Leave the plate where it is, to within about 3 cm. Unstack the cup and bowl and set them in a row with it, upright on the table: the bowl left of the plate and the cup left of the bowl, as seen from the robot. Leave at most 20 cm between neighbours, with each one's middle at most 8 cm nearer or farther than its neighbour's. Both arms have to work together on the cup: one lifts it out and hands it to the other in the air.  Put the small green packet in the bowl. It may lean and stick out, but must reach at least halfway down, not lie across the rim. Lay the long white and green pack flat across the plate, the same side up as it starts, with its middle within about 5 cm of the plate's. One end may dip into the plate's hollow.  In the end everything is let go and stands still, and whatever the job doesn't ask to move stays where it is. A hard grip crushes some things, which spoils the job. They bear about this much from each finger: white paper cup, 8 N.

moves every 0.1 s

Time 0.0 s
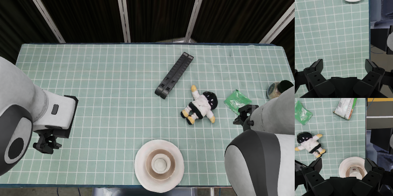C567 R569637274501600502492502400085e560554155 L445640282499600499490499401085e435554165

R489507498500505500494
R479514495500509500494
R464524492500513500500
R458528490500517500500
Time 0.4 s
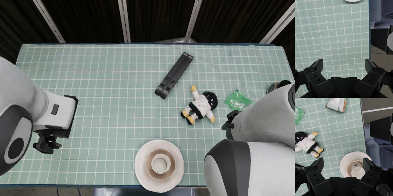C567 R559644272501600501476501403079e559554155 L445640282499600499490499401085e435554165

R452532489500520500500
R449534490500521500500
R448535490500521500500
R448535490500521500500
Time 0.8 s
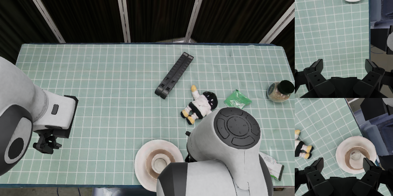C567 R537658267501600500448501415079e556553157 L445640282499600499490499401085e435554165

R450536490500521500500
R451539490500522501500
R463542494500521501500
R474543497500518500500
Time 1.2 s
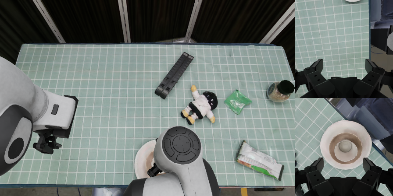C567 R520674263501600500424500435079e552550167 L445640282499600499490499401085e435554165

R490535500500513500500
R496528501500510500500
R501513502500505500500
R500504500
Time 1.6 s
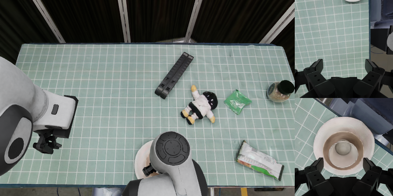C567 R518684263501600499417500444079e550548177 L445640282499600499490499401085e435554165

R499498501
hold
hold
hold
R501507498
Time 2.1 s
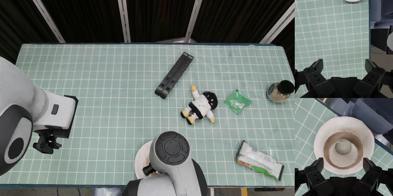C567 R518683263501600499417500444079e550548178 L445640282499600499490499401085e435554165

R502515497
R502523498
R501525500
R500523501
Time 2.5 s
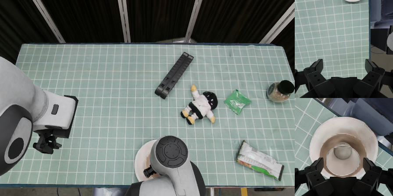C567 R519692262501600499417500444079e549547187 L445640282499600499490499401085e435554165

R500521501
R500518501
R500516501
R500509501
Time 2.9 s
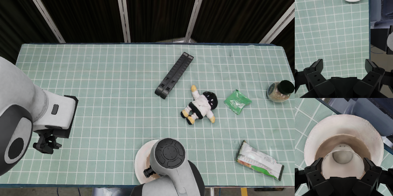C567 R519699262501600499417500444079e549547198 L445640282499600499490499401085e435554165

R500503501
hold
hold
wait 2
R500499500500500500485 L510509503501498492500
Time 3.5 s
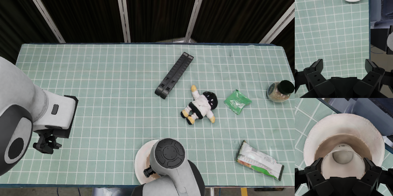C567 R519699262501600499417500444077e550547199 L446641282500600499491499400085e434554166

R501499500500500500485 L520518505501497485500
R500499500500500501489 L531530508502496477500
L536534510502495473500
R500490500 L541536512503494470500
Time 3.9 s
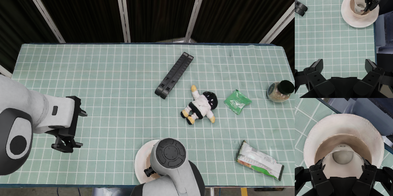C567 R519698262500600499417500444064e550547196 L459652285534594502498503400085e428552172

R501480500 L541538512503493469500
R500464499 L543538513503493468500
R499457499 L542538513503493469500
R497449506500502500500 L541537515504493469500
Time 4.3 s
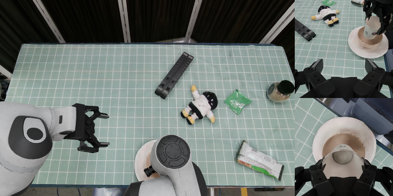C567 R519684263501600501417501445064e549548179 L476667288570570510510504401085e423548193

R496446512499504500500 L543537516504493468500
R490458529499508500500 L542538517504492467500e569503602
R486472544499512500500 L541540520505491467500e596521612
R482490556499514501500 L537535518505492471500e589536601
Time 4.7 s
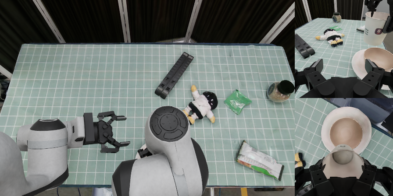C567 R514668276500600501410501457064e549548176 L491680292592536518520499402085e442550225

R480496558499515501500 L530529516506494477500e572545580
R477500550500514500500 L515515511503496488500e536529541
R473504542500512499500 L502504504501499497500
R471509521499507499500 L497493503
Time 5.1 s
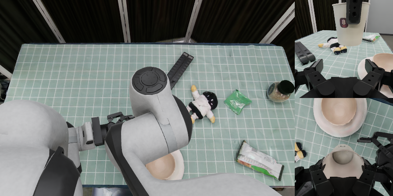C567 R505668295500600500403500475064e550547200 L497685296595520524524500403085e458561244

R471512507 L498496500
R476512496 L499504498
R478510496
R489506499
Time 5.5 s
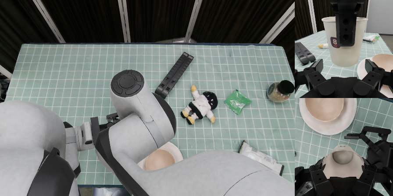C567 R495673294501600499403501476064e552549209 L497685295595521523524500403085e458560243

R497503502
R501500503
hold
hold
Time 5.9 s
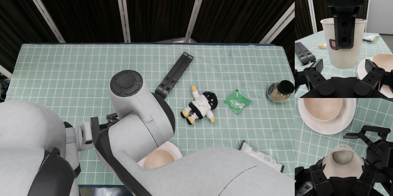C567 R495673294501600500403501476064e552549211 L497685295595521523524500403085e458560243

hold
R499504500500500501500 L500500500500500500474
R499509500 L500500500500500500474
R499508500 L500500500500500500477
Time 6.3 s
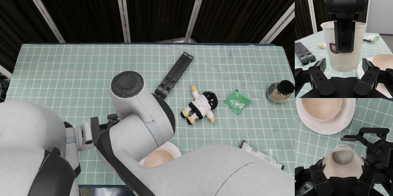C567 R495675294500600499403500476064e553549212 L497685295595521523524500403069e458560243

R500504501 L500500500500500500485
L500500500500500500494
hold
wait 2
R501503499
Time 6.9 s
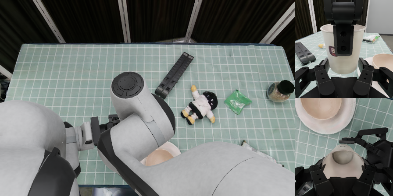C567 R495675294500600499403500476064e553550213 L497685295595521523524500403058e458560243

R501508499
R500511499
R499513501
R500512501
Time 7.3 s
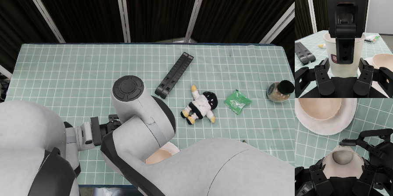C567 R495679294500600499403500476064e554550216 L497685295595521523524500403058e458560243

R500511500
R499507500
R499503500
L501498501
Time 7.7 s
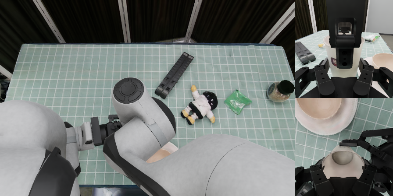C567 R495681294500600500403500476064e554551218 L497685295595521523524500403058e458560243

hold
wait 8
R500500500501501500507
R500500500501501500507
R500488500 L499500499
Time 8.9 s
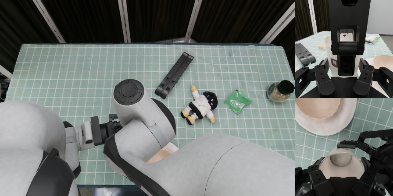C567 R495682294500600500403500477071e554551216 L497685296595520524524500403058e458560243

R501476501 L499502499
R503466495500498499500 L499512499
R505466488500495499500 L499522500499500501500
R513491468501488497500 L482526495
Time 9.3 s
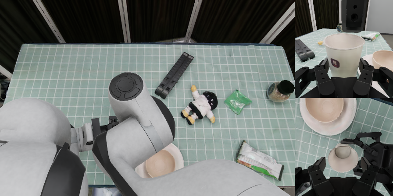C567 R496670291501600501405501470071e551548204 L496690295595522523524499403058e459564247

R519515452502481496500 L465520491
R522531440504479495500 L447510488
R521527444505479496500 L443506486
R520522448504479496500 L446506484e475514522
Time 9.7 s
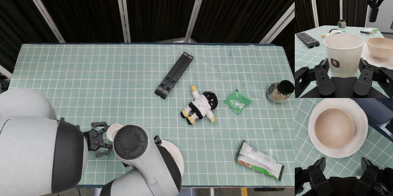C567 R504681268508600506420510441071e547547184 L475695289595522524525499403058e455571257

R518523451503480497500 L447507484e472515522
R516519462503485497500 L445506485
R513514470502488498500 L445506485
R506505487501494499500 L450507486
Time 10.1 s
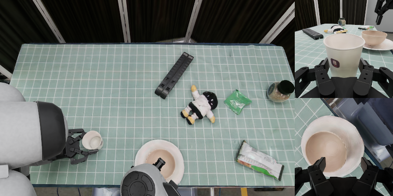C567 R510689252510599511435515426071e549548174 L453698283595522524525499403058e444577265

R502500497 L453508486
R501498504 L469514491e475521515
R501498502 L484519495e481521513
L499520499
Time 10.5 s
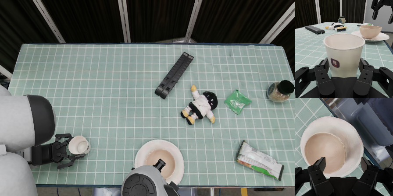C567 R510689252510599511435515426071e549549173 L442704280595521524524499403058e435585270

L501518500
L500508501
L498503501
L498502500
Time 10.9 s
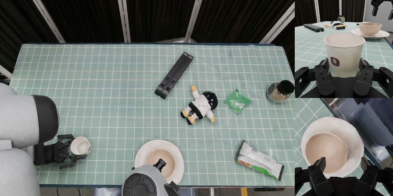C567 R510689252510599511435515426071e549549173 L442706280595521523524499403058e435588272

L499502500
hold
hold
R499508500500500500460 L500501500500499500527
R499515500500500500460 L500501500500499500527
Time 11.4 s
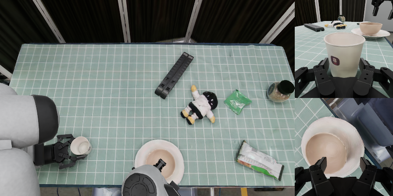C567 R510690252510599511435515426063e548549174 L442707280595521524525499403065e434589272

R499523500500500500463 L491498498500500500524
R499524500500500500472 L481496495500500500516
R499520500501500500481 L466492491500500500507
R498516500501500501490 L459489489
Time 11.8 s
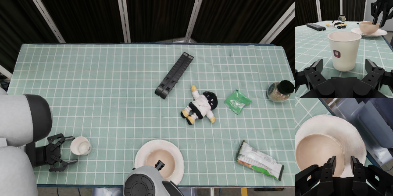C567 R510698252511599511435516426030e545548186 L432705278594522524525499403085e430588272

R498508500 L462472490
R498503499 L470456493e485469479
R498500499 L480447495e493457471
R498500499 L484451496
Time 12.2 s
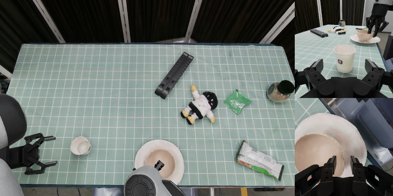C567 R510699253510599512435515426030e544548190 L420688275595521524525500403084e425579265

L490465495
L494474497
L499487499
L500494499e498494494
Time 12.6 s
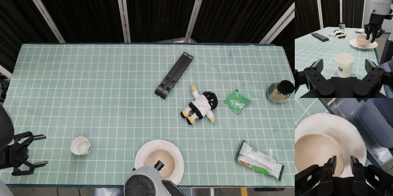C567 R510700252510599512435515426030e544548190 L417679274595522524524500403084e425572259

L501499499e497497497
L501499499
hold
hold
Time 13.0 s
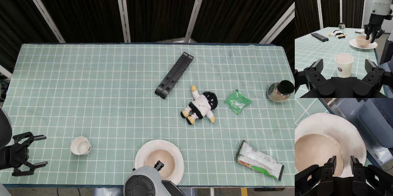C567 R510699252510599512435515426030e544548189 L417679274595521524525499403084e425571258

hold
hold
hold
hold
hold
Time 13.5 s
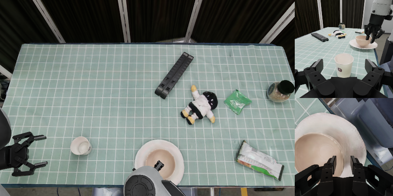C567 R510699252510599512435515426030e544548189 L418679274595521524525499403084e425571258

R501500499500500500470
R501500499500500500470
R500500500500500500474
R500499501500500500484
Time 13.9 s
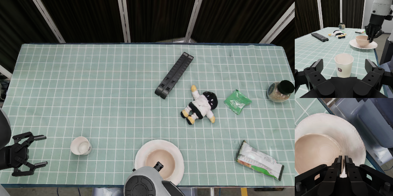C567 R510700252510599512435515426006e545548188 L418679274595522524525499403084e425571258

R501489501500500500493
R501480500499500500495
R495466500500500499495
R490460500500500499495
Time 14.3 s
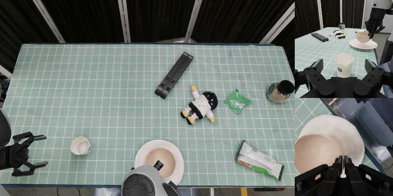C567 R509690253510599512435516426005e547548179 L418679274595522524525499403084e425571258

R469472505
R451488509
R439502513
R441502515
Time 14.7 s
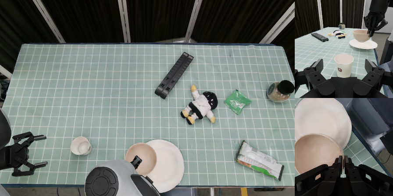C567 R489685256510599511435515426005e546548185 L418679274595522524525499403084e425571258

R443501514
R441502511
R455516511
R468531511e482521558
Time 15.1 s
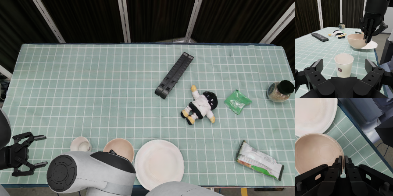C567 R470688260510599509435513426005e547551215 L418679274595522524525499403084e425571258

R482536504e463516518
R487533502e462512503
R495531503e470511504
R499526505e478510506
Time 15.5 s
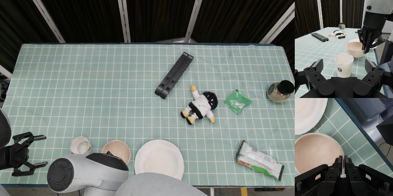C567 R467699260510599511435515426005e537555219 L418679274595522524525499403084e425571258

R499511503
R500500500
R500500500
R499498498
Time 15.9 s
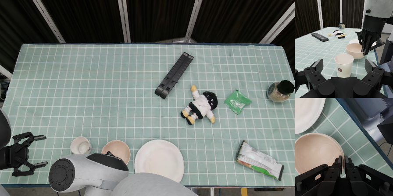C567 R466700261510599511435515426005e535556219 L418679274595522524525499403084e425571258

hold
hold
hold
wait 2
R500500500500500500540 L500500500500500500460
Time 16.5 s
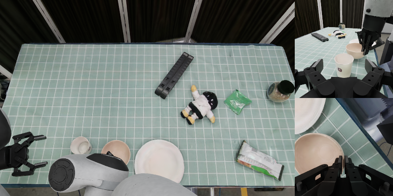C567 R466700261510599511435515426006e535556218 L418679274595522524525499403083e425571258

R500500500500500500540 L500500500500500500460
R499490499500500500540 L500500500500500500460
R498479498500500500540 L500500500500500500460
R505464500499500500540 L509497507500499501460
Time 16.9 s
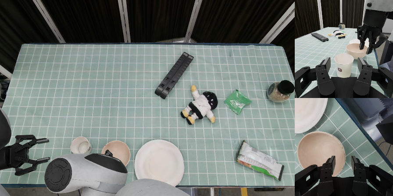C567 R466694260510599511435515426038e538554215 L418679274595522524525499403051e426570257

R512459502499500500540e520484465 L519494514500499501460
R534474515498500502540 L533491524500498503460
R548491523497501503534 L539490528500497504462
R560505530496501503525 L546488532500496505471
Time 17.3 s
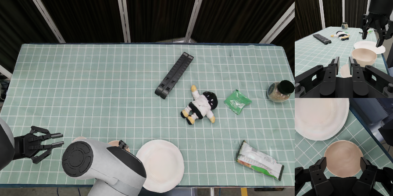C567 R482685267508599508434511426072e547548204 L431675284593525526527501404016e433561247

R556503530497500504517 L550487534500496505479e509463440
R552499527498500503508 L554489533500496506488e494467433
R553499526498501503500 L555491529500496506500
R555501528497501503500 L558495522500496506500
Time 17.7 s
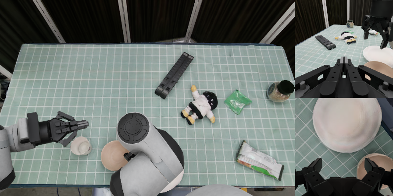C567 R505685279504600504432506427085e553547203 L454670296590532531531503405001e432549224

R554500529497501504500 L559499520500496506500
R554500529497501503500 L561501516500496505500
R554500528497500503500 L562504513500496505499
R554500529497500503500 L563506511500496506499
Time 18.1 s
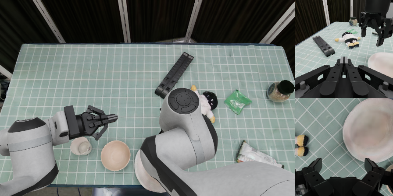C567 R528685291500600500431500427085e557547206 L480671302586538535536505407001e430547216

R554501530497501503500 L562505510501496506499
R554501530497501503500 L561504510501496506499
R553501530496500503500 L561505511501496506499
R554501530496500503500 L563506511501496506499
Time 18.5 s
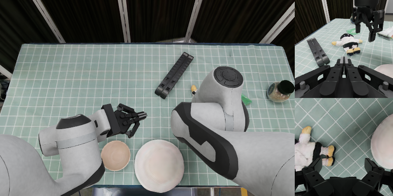C567 R552684303495600495430493428085e561549214 L507672304581544539539508408001e442548218

R554501530496501503500 L563506511501496505499
R554501530497501503500 L561507511501496505499
R554501531497500503500 L562506512500496506499
R555502531497501502500 L563506511500496506499
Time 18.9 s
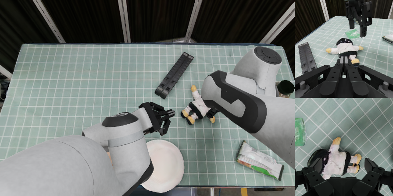C567 R575684315491599491430487430085e565554225 L533674308576550543543512410001e460551221

R555502531497501502500 L564505511500496506499
R555501530496500503500 L562506511501496505499e542519508
R555500531496501503500 L562507511500496505499e541522509
R555503531496501503500 L562506511500496505499
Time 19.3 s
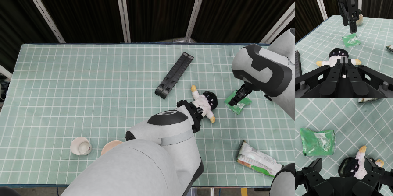C567 R599685327487598487429481432085e571562238 L559676311570554546546515413001e477559222

R554507531497500503500 L563506511500497506499
R538523522497500502500 L565507509500497506499
R525536515 L564508511500496506499
R506538506 L559519512501496505499e550551497
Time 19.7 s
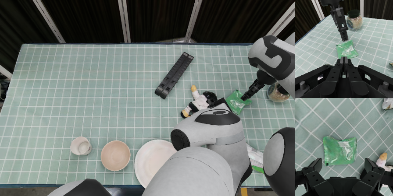C567 R613695334484597483430477433085e578573249 L585678314564559549549519415001e493572223

R501519504 L534516508500498503499e533535496
L509511504
R501495501 L494498504
L497494504
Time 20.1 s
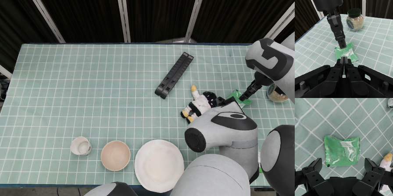C567 R613697335484597484430478432085e578575251 L590681316562560550549520415001e500579222

R501503500 L502503497
L502506496
L500501502
L499498504
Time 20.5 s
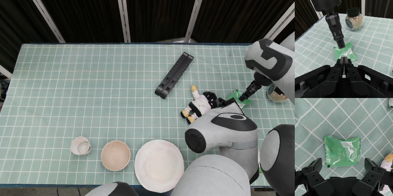C567 R613697335485598484430478432085e578576251 L590682316562561550549520415001e501579222

hold
L501500498
hold
hold
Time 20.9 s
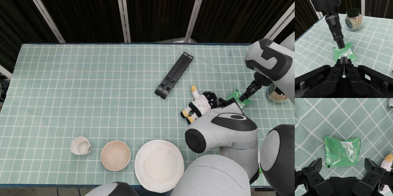C567 R613697335485597484430478432085e578576251 L590682315562561550549520415001e501580223

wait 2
R500506500 L504510503500501501499
R500512500500501500500 L509520505500503501499
R500516501 L517535510500505502499
R500515502 L521542512500506502499e518538516
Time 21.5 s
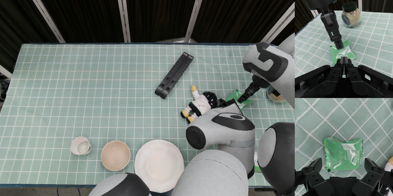C567 R613702334485597483429478433085e579578253 L594691318563562547544521413001e504587226

R499513502501501501500 L520542512499506502499e517540515
R500514501 L518539510499505502499
R500514501 L511529507500503501499
R499514501 L507521506
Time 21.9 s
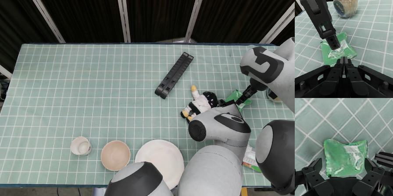C567 R613708334484597484428477434085e579581255 L600706321565564542538521410001e509600231

R499511502 L503512501
R500510501 L502508500
R498505499 L501503500
R495501497 L501503500
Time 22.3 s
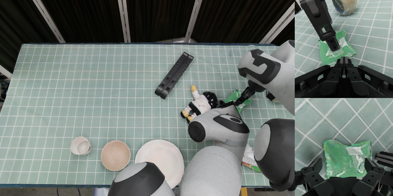C567 R613711334485597484428478434085e580582256 L600708321565563543538522410001e510602231

R492500495 L501503500
R491500494 L501503500
R492500494 L501503500
R493500494 L501503500
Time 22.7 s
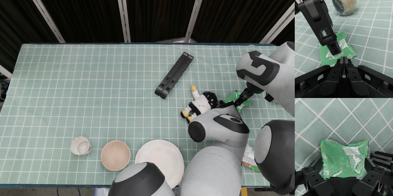C567 R611711332484597484429478434085e579580255 L600708321565563543538522410001e510602231

R495498496 L501503500
R497497498 L501503500
R497490499498501503500 L501503500
R497485498496501505500 L501503500
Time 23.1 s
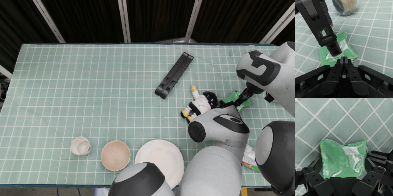C567 R610709332483597482429475434085e579579254 L600708321565563543538522410001e510602231

R497480498495500507500 L501503500
R496481498494500507500 L501503500
R494483497494500508500 L500503500
R493483497493500509500 L500503500
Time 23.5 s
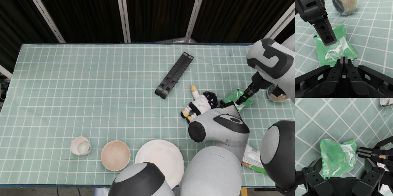C567 R609701331474593474431463437085e581580254 L600708321565563543538522410001e510602231

R493486496493500509500 L500503500
R492487495493500508500 L500503500
R493493496496500505500 L500503500
R494498497498500503500 L500503500
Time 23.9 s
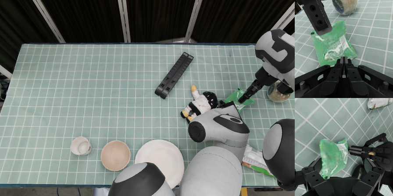C567 R609696330467589468434454440085e584583255 L600708321565563543538522410001e510602231

R494501498 L501503500
R495501498 L501503500
R495500499 L501503500
R495500499 L501503500
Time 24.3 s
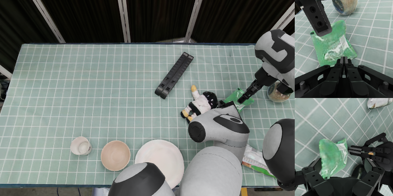C567 R608696330466588468435453440085e584583255 L600708321565563543538522410001e510602231

R496500499 L501503500
R498500499 L501503500
L501503500
L501503500
L501503500
L501503500
L501503500
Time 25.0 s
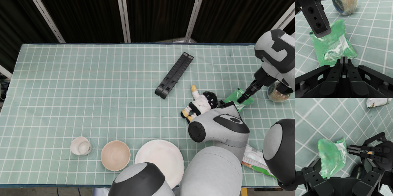C567 R608696329466588468435453440085e584583255 L600708321565563543538522410001e510602231

R500499500500500500460 L501503500
R500498500500500500460 L501503500
R500497500500500500460 L501502500
R502496501500500500460 L500503500
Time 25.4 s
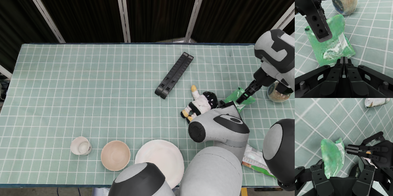C567 R607696329465588467436452441058e584583255 L600708321565563543538522410001e510602231

R505495504501500499460 L500502500
R506495503501500499460
R505496504501500499460 L497491499499502500499
R505496503501500499465 L495481498499504500499
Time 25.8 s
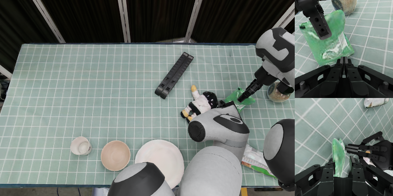C567 R607695329465588467436452441021e584582255 L600707321565563542536522409001e509600231

R505485503501500499474 L489462496499507500499
R505474502501500499484 L486452493500509500499
R505464502501500498493 L470455489498509500499
R505462502500500498495 L456462487497507500499
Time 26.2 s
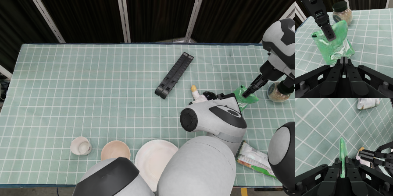C567 R607684330465588467436452441005e584578252 L591689319569564534527521406001e499582231

R503464501500500499495 L442479487497504500499
R501463500500500499495 L438488486498502500499
R482472492501498499495 L437496486498500500499
R462481484500496499495 L438494487497500500499
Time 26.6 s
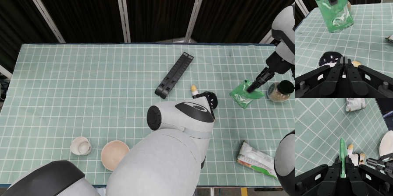C567 R601671327464587466437451440005e581572247 L566685315569565531525518405001e484566229

R445496479500494499495 L438491489
R445502479500494499495 L438492488497500500499
R448503478500495499495 L438493487497500500499
R448502478500495499495 L438492487497501500499
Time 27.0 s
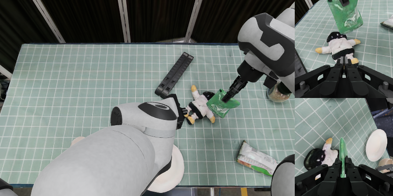C567 R576671317467586460443448436005e572563239 L540682311568567529526515405001e469556226

R446500479501495499495 L438492487497500499499
R446501480501495499495 L437492487
R446501480501495500495 L438493488498500500499
R446502480500495500495 L439492488497501500499
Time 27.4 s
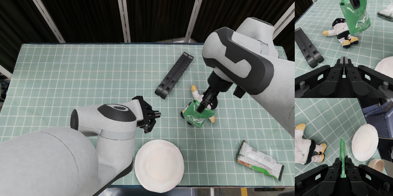C567 R552671307470585456449447432005e565557232 L513680307568568528527512404001e452550221

R445501481500496500495 L439493488497501500499
R445501481501496500495 L439492488497500499499
R445501481501495501495 L438493487
R445501481501495501495 L439493487497500500499
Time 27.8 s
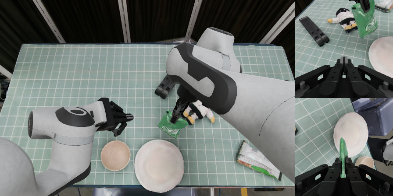C567 R527672297473584452456445429005e559555227 L487677303568569526528509404001e436547213

R445501482500495500495 L439493488497500500499
R445501482501495500495 L440492489497501500499
R444501482501495501495 L439492488497500500499
R444502483501496501495 L438493487497500500499e486501475
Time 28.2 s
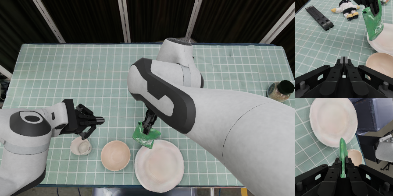C567 R503672287476583449463444426005e553554226 L461674299567570524529505404001e424547204

R444502483500496501495 L439493488497500500499e493501479
R443502484500495501495 L439494488497501500499
R454513489500496501495 L440493490497501500499
R466523494501498500495 L440493490497500500499
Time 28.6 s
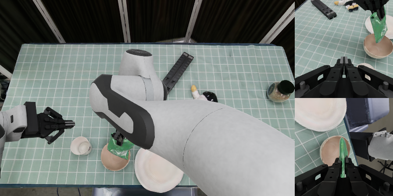C567 R481676278479582446468442425005e547557228 L435672294567571522530502405001e422547198

R486534501 L446495491
R496535505 L454496492498500500499
R501526507 L477498496
R501518507 L493500498
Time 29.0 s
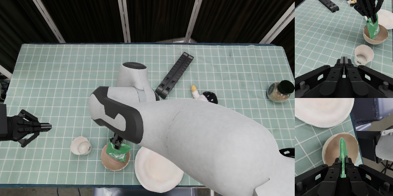C567 R479688277479581446468442425005e544561234 L419670292567571521530500405001e422547200

R500507506 L504501500
R501502506 L502501500
R501500506
R501500506
R501500506
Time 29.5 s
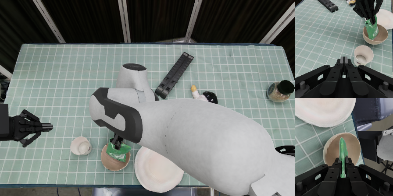C567 R478689278479582446468442425005e544562235 L420671292567571521530499405001e422547200

R501500506
R501500504
R500500502
hold
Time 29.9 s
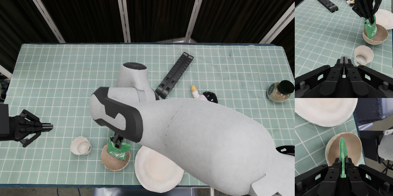C567 R479689279479582447468443424005e544562235 L420671292567571521530500405001e422547200

hold
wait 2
R500500500500500500540
R500500500500500500540
R503491506500500500540
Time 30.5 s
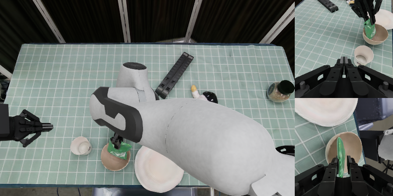C567 R479689279479582447468443424020e545561235 L420671292567571521530500405001e422547200

R505482512500500500540
R523477511501500499540
R539479507503500498540
R557491496505501498540
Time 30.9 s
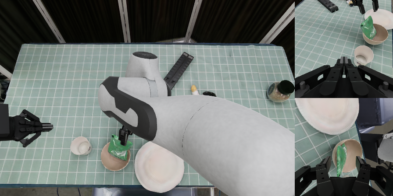C567 R490681284480584450467446422055e548558230 L420671292567571521530500405001e422547200

R562498489506501498534
R566502486507501497525
R565501488508501497517
R564499489508501497508
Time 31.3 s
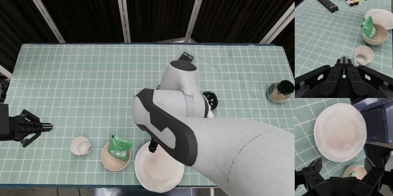C567 R517681280483590459464456418085e555550216 L420671292567571521530500405001e422547200

R565501488507501497500
R565502488507501497500
R564501489507501497500
R565500489507501497500
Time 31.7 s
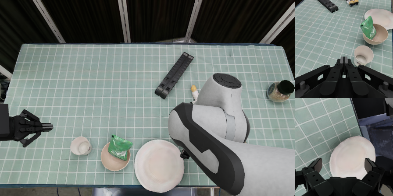C567 R544682275487594469460466415085e561547203 L420671292567571521530500405001e422547200

R564500488507501496500
R565501489507501497500
R564501488507500497500
R565501489507501497500
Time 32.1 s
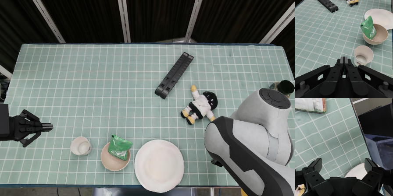C567 R572682271491597479458477412085e564546194 L420671292567571521530500405001e422547200

R565501489507501496500
R564501489507501497500
R564501489507501497500
R564500489507500497500
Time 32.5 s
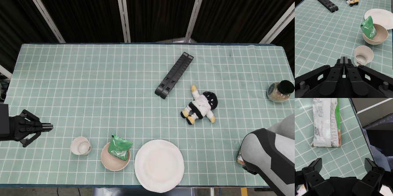C567 R599682267495599489455488411085e567546190 L420671292567571521530500405001e422547200

R564501489507500496500
R563506489507501497500
R563511490506501497500
R543528494504500498500
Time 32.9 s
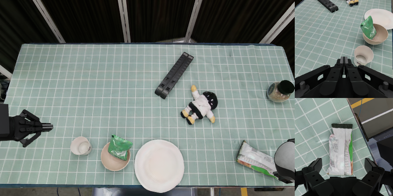C567 R625685263500600499454499411085e572546194 L420671292567571521530500405001e422547200

R522542498
R503543502
R502532502
R500511502
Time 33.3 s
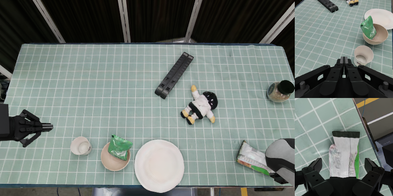C567 R628700263500600499454499411085e578549210 L420671292567571521530500405001e422547200

R499502500
hold
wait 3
R499508498501502500500
R499516497501504500500
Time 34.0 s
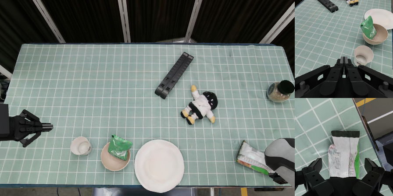C567 R628701262500600500452500412085e578550212 L420671292567571521530500405001e422547200

R500525498
R500527501
R501522503
R501517502
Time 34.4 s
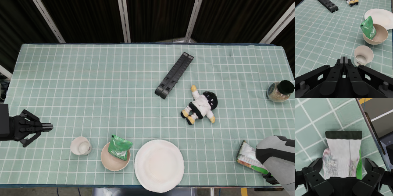C567 R628711262500600500451500413085e581554221 L420671292567571521530500405001e422547200

R502509501
R501503501
hold
hold
hold
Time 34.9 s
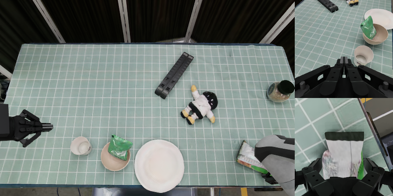C567 R628712262500600500451500413085e582555223 L420671292567571521530500405001e422547200

R500500500500500500460
R500499500500500500460
R500499500500500500460
R500500499500500500460
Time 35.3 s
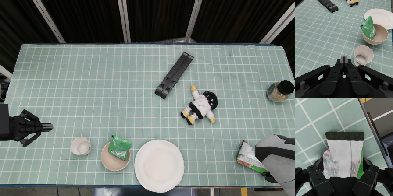C567 R628712262500600500451501413072e582555223 L420671292567571521530500405001e422547200

R500499499500500499460
R500499499500500499460
R500488499500500500460
R500477499
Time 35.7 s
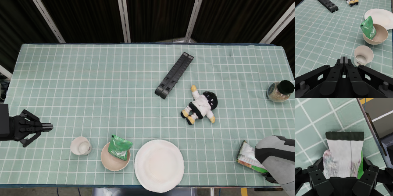C567 R628710262501600500451501413072e581554220 L420671292567571521530500405001e422547200

R489463503
R478458505
R455474509500499500490
R442490511
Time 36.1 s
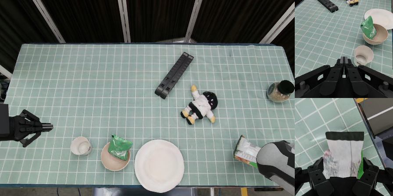C567 R616697265500600501452501412072e574548203 L420671292567571521530500405001e422547200

R434503514499498499490
R435501516
R438497515501499500490
R437497513
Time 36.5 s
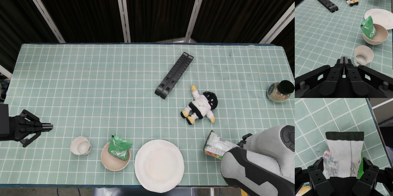C567 R588697271500600500455500411072e569547201 L420671292567571521530500405001e422547200

R436499508501499500490
R435500504
R435499495500499500490
R435498491
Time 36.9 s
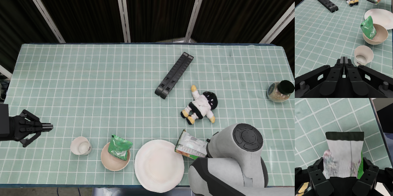C567 R561698271501600500457500410071e563546200 L420671292567571521530500405001e422547200

R436498485500499500490
R438498481
R441500479500499500490
R442502480
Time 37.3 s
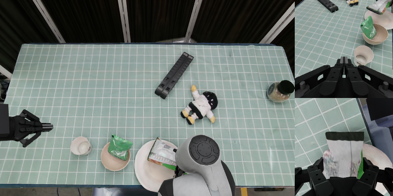C567 R535698263501600500459500409071e558546198 L420671292567571521530500405001e422547200

R461514487
R479526494
R497528502
R499520504
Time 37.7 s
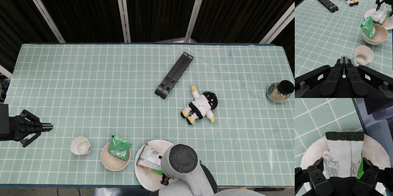C567 R527707260501600499459500409071e553548208 L420671292567571521530500405001e422547200

R498506503
hold
hold
hold
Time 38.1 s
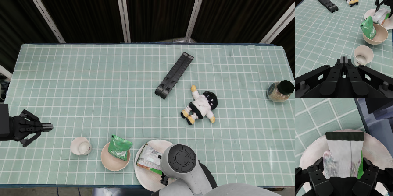C567 R527708260501600500459500409071e553549211 L420671292567571521530500405001e422547200

R500499500501500500514
R500499500501500500513
R500499500500500500513
R501499500500500500507
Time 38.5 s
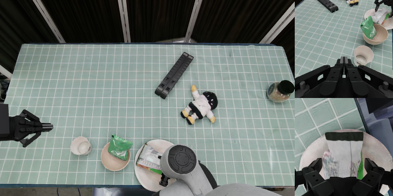C567 R527708260501600500459501409084e553549209 L420671292567571521530500405001e422547200

R500488500
R500478500
R500464499
R500459498
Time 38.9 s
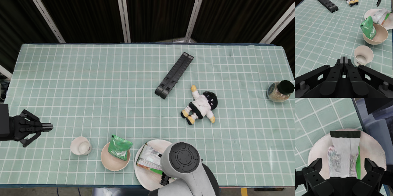C567 R527697261501600501459501409084e557546197 L420671292567571521530500405001e422547200

R500464498
R501471498
R501487499
R500497500
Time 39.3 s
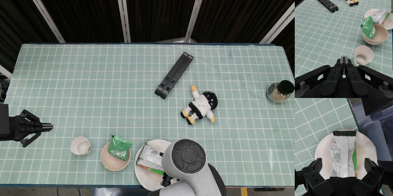C567 R527687260501600501459501409084e562546182 L420671292567571521530500405001e422547200

R500502500
hold
hold
hold
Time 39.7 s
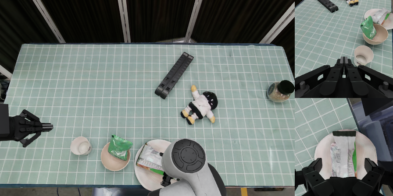C567 R527687260501600501459501409084e562546182 L420671292567571521530500405001e422547200

hold
hold
hold
hold
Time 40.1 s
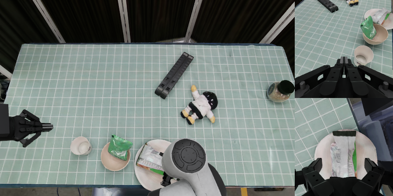C567 R527687260501600501459501409084e562546182 L420671292567571521530500405001e422547200

hold
hold
hold
hold
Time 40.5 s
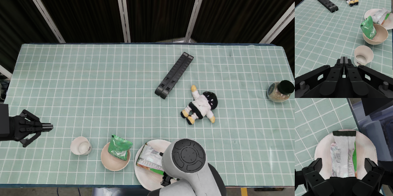C567 R527687260501600501459501409084e562546182 L420671292567571521530500405001e422547200

hold
hold
hold
hold
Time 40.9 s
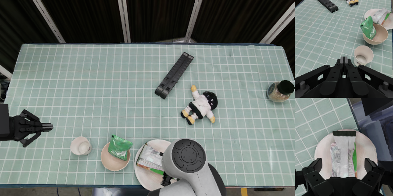C567 R527687260501600501459501409084e562546182 L420671292567571521530500405001e422547200

done
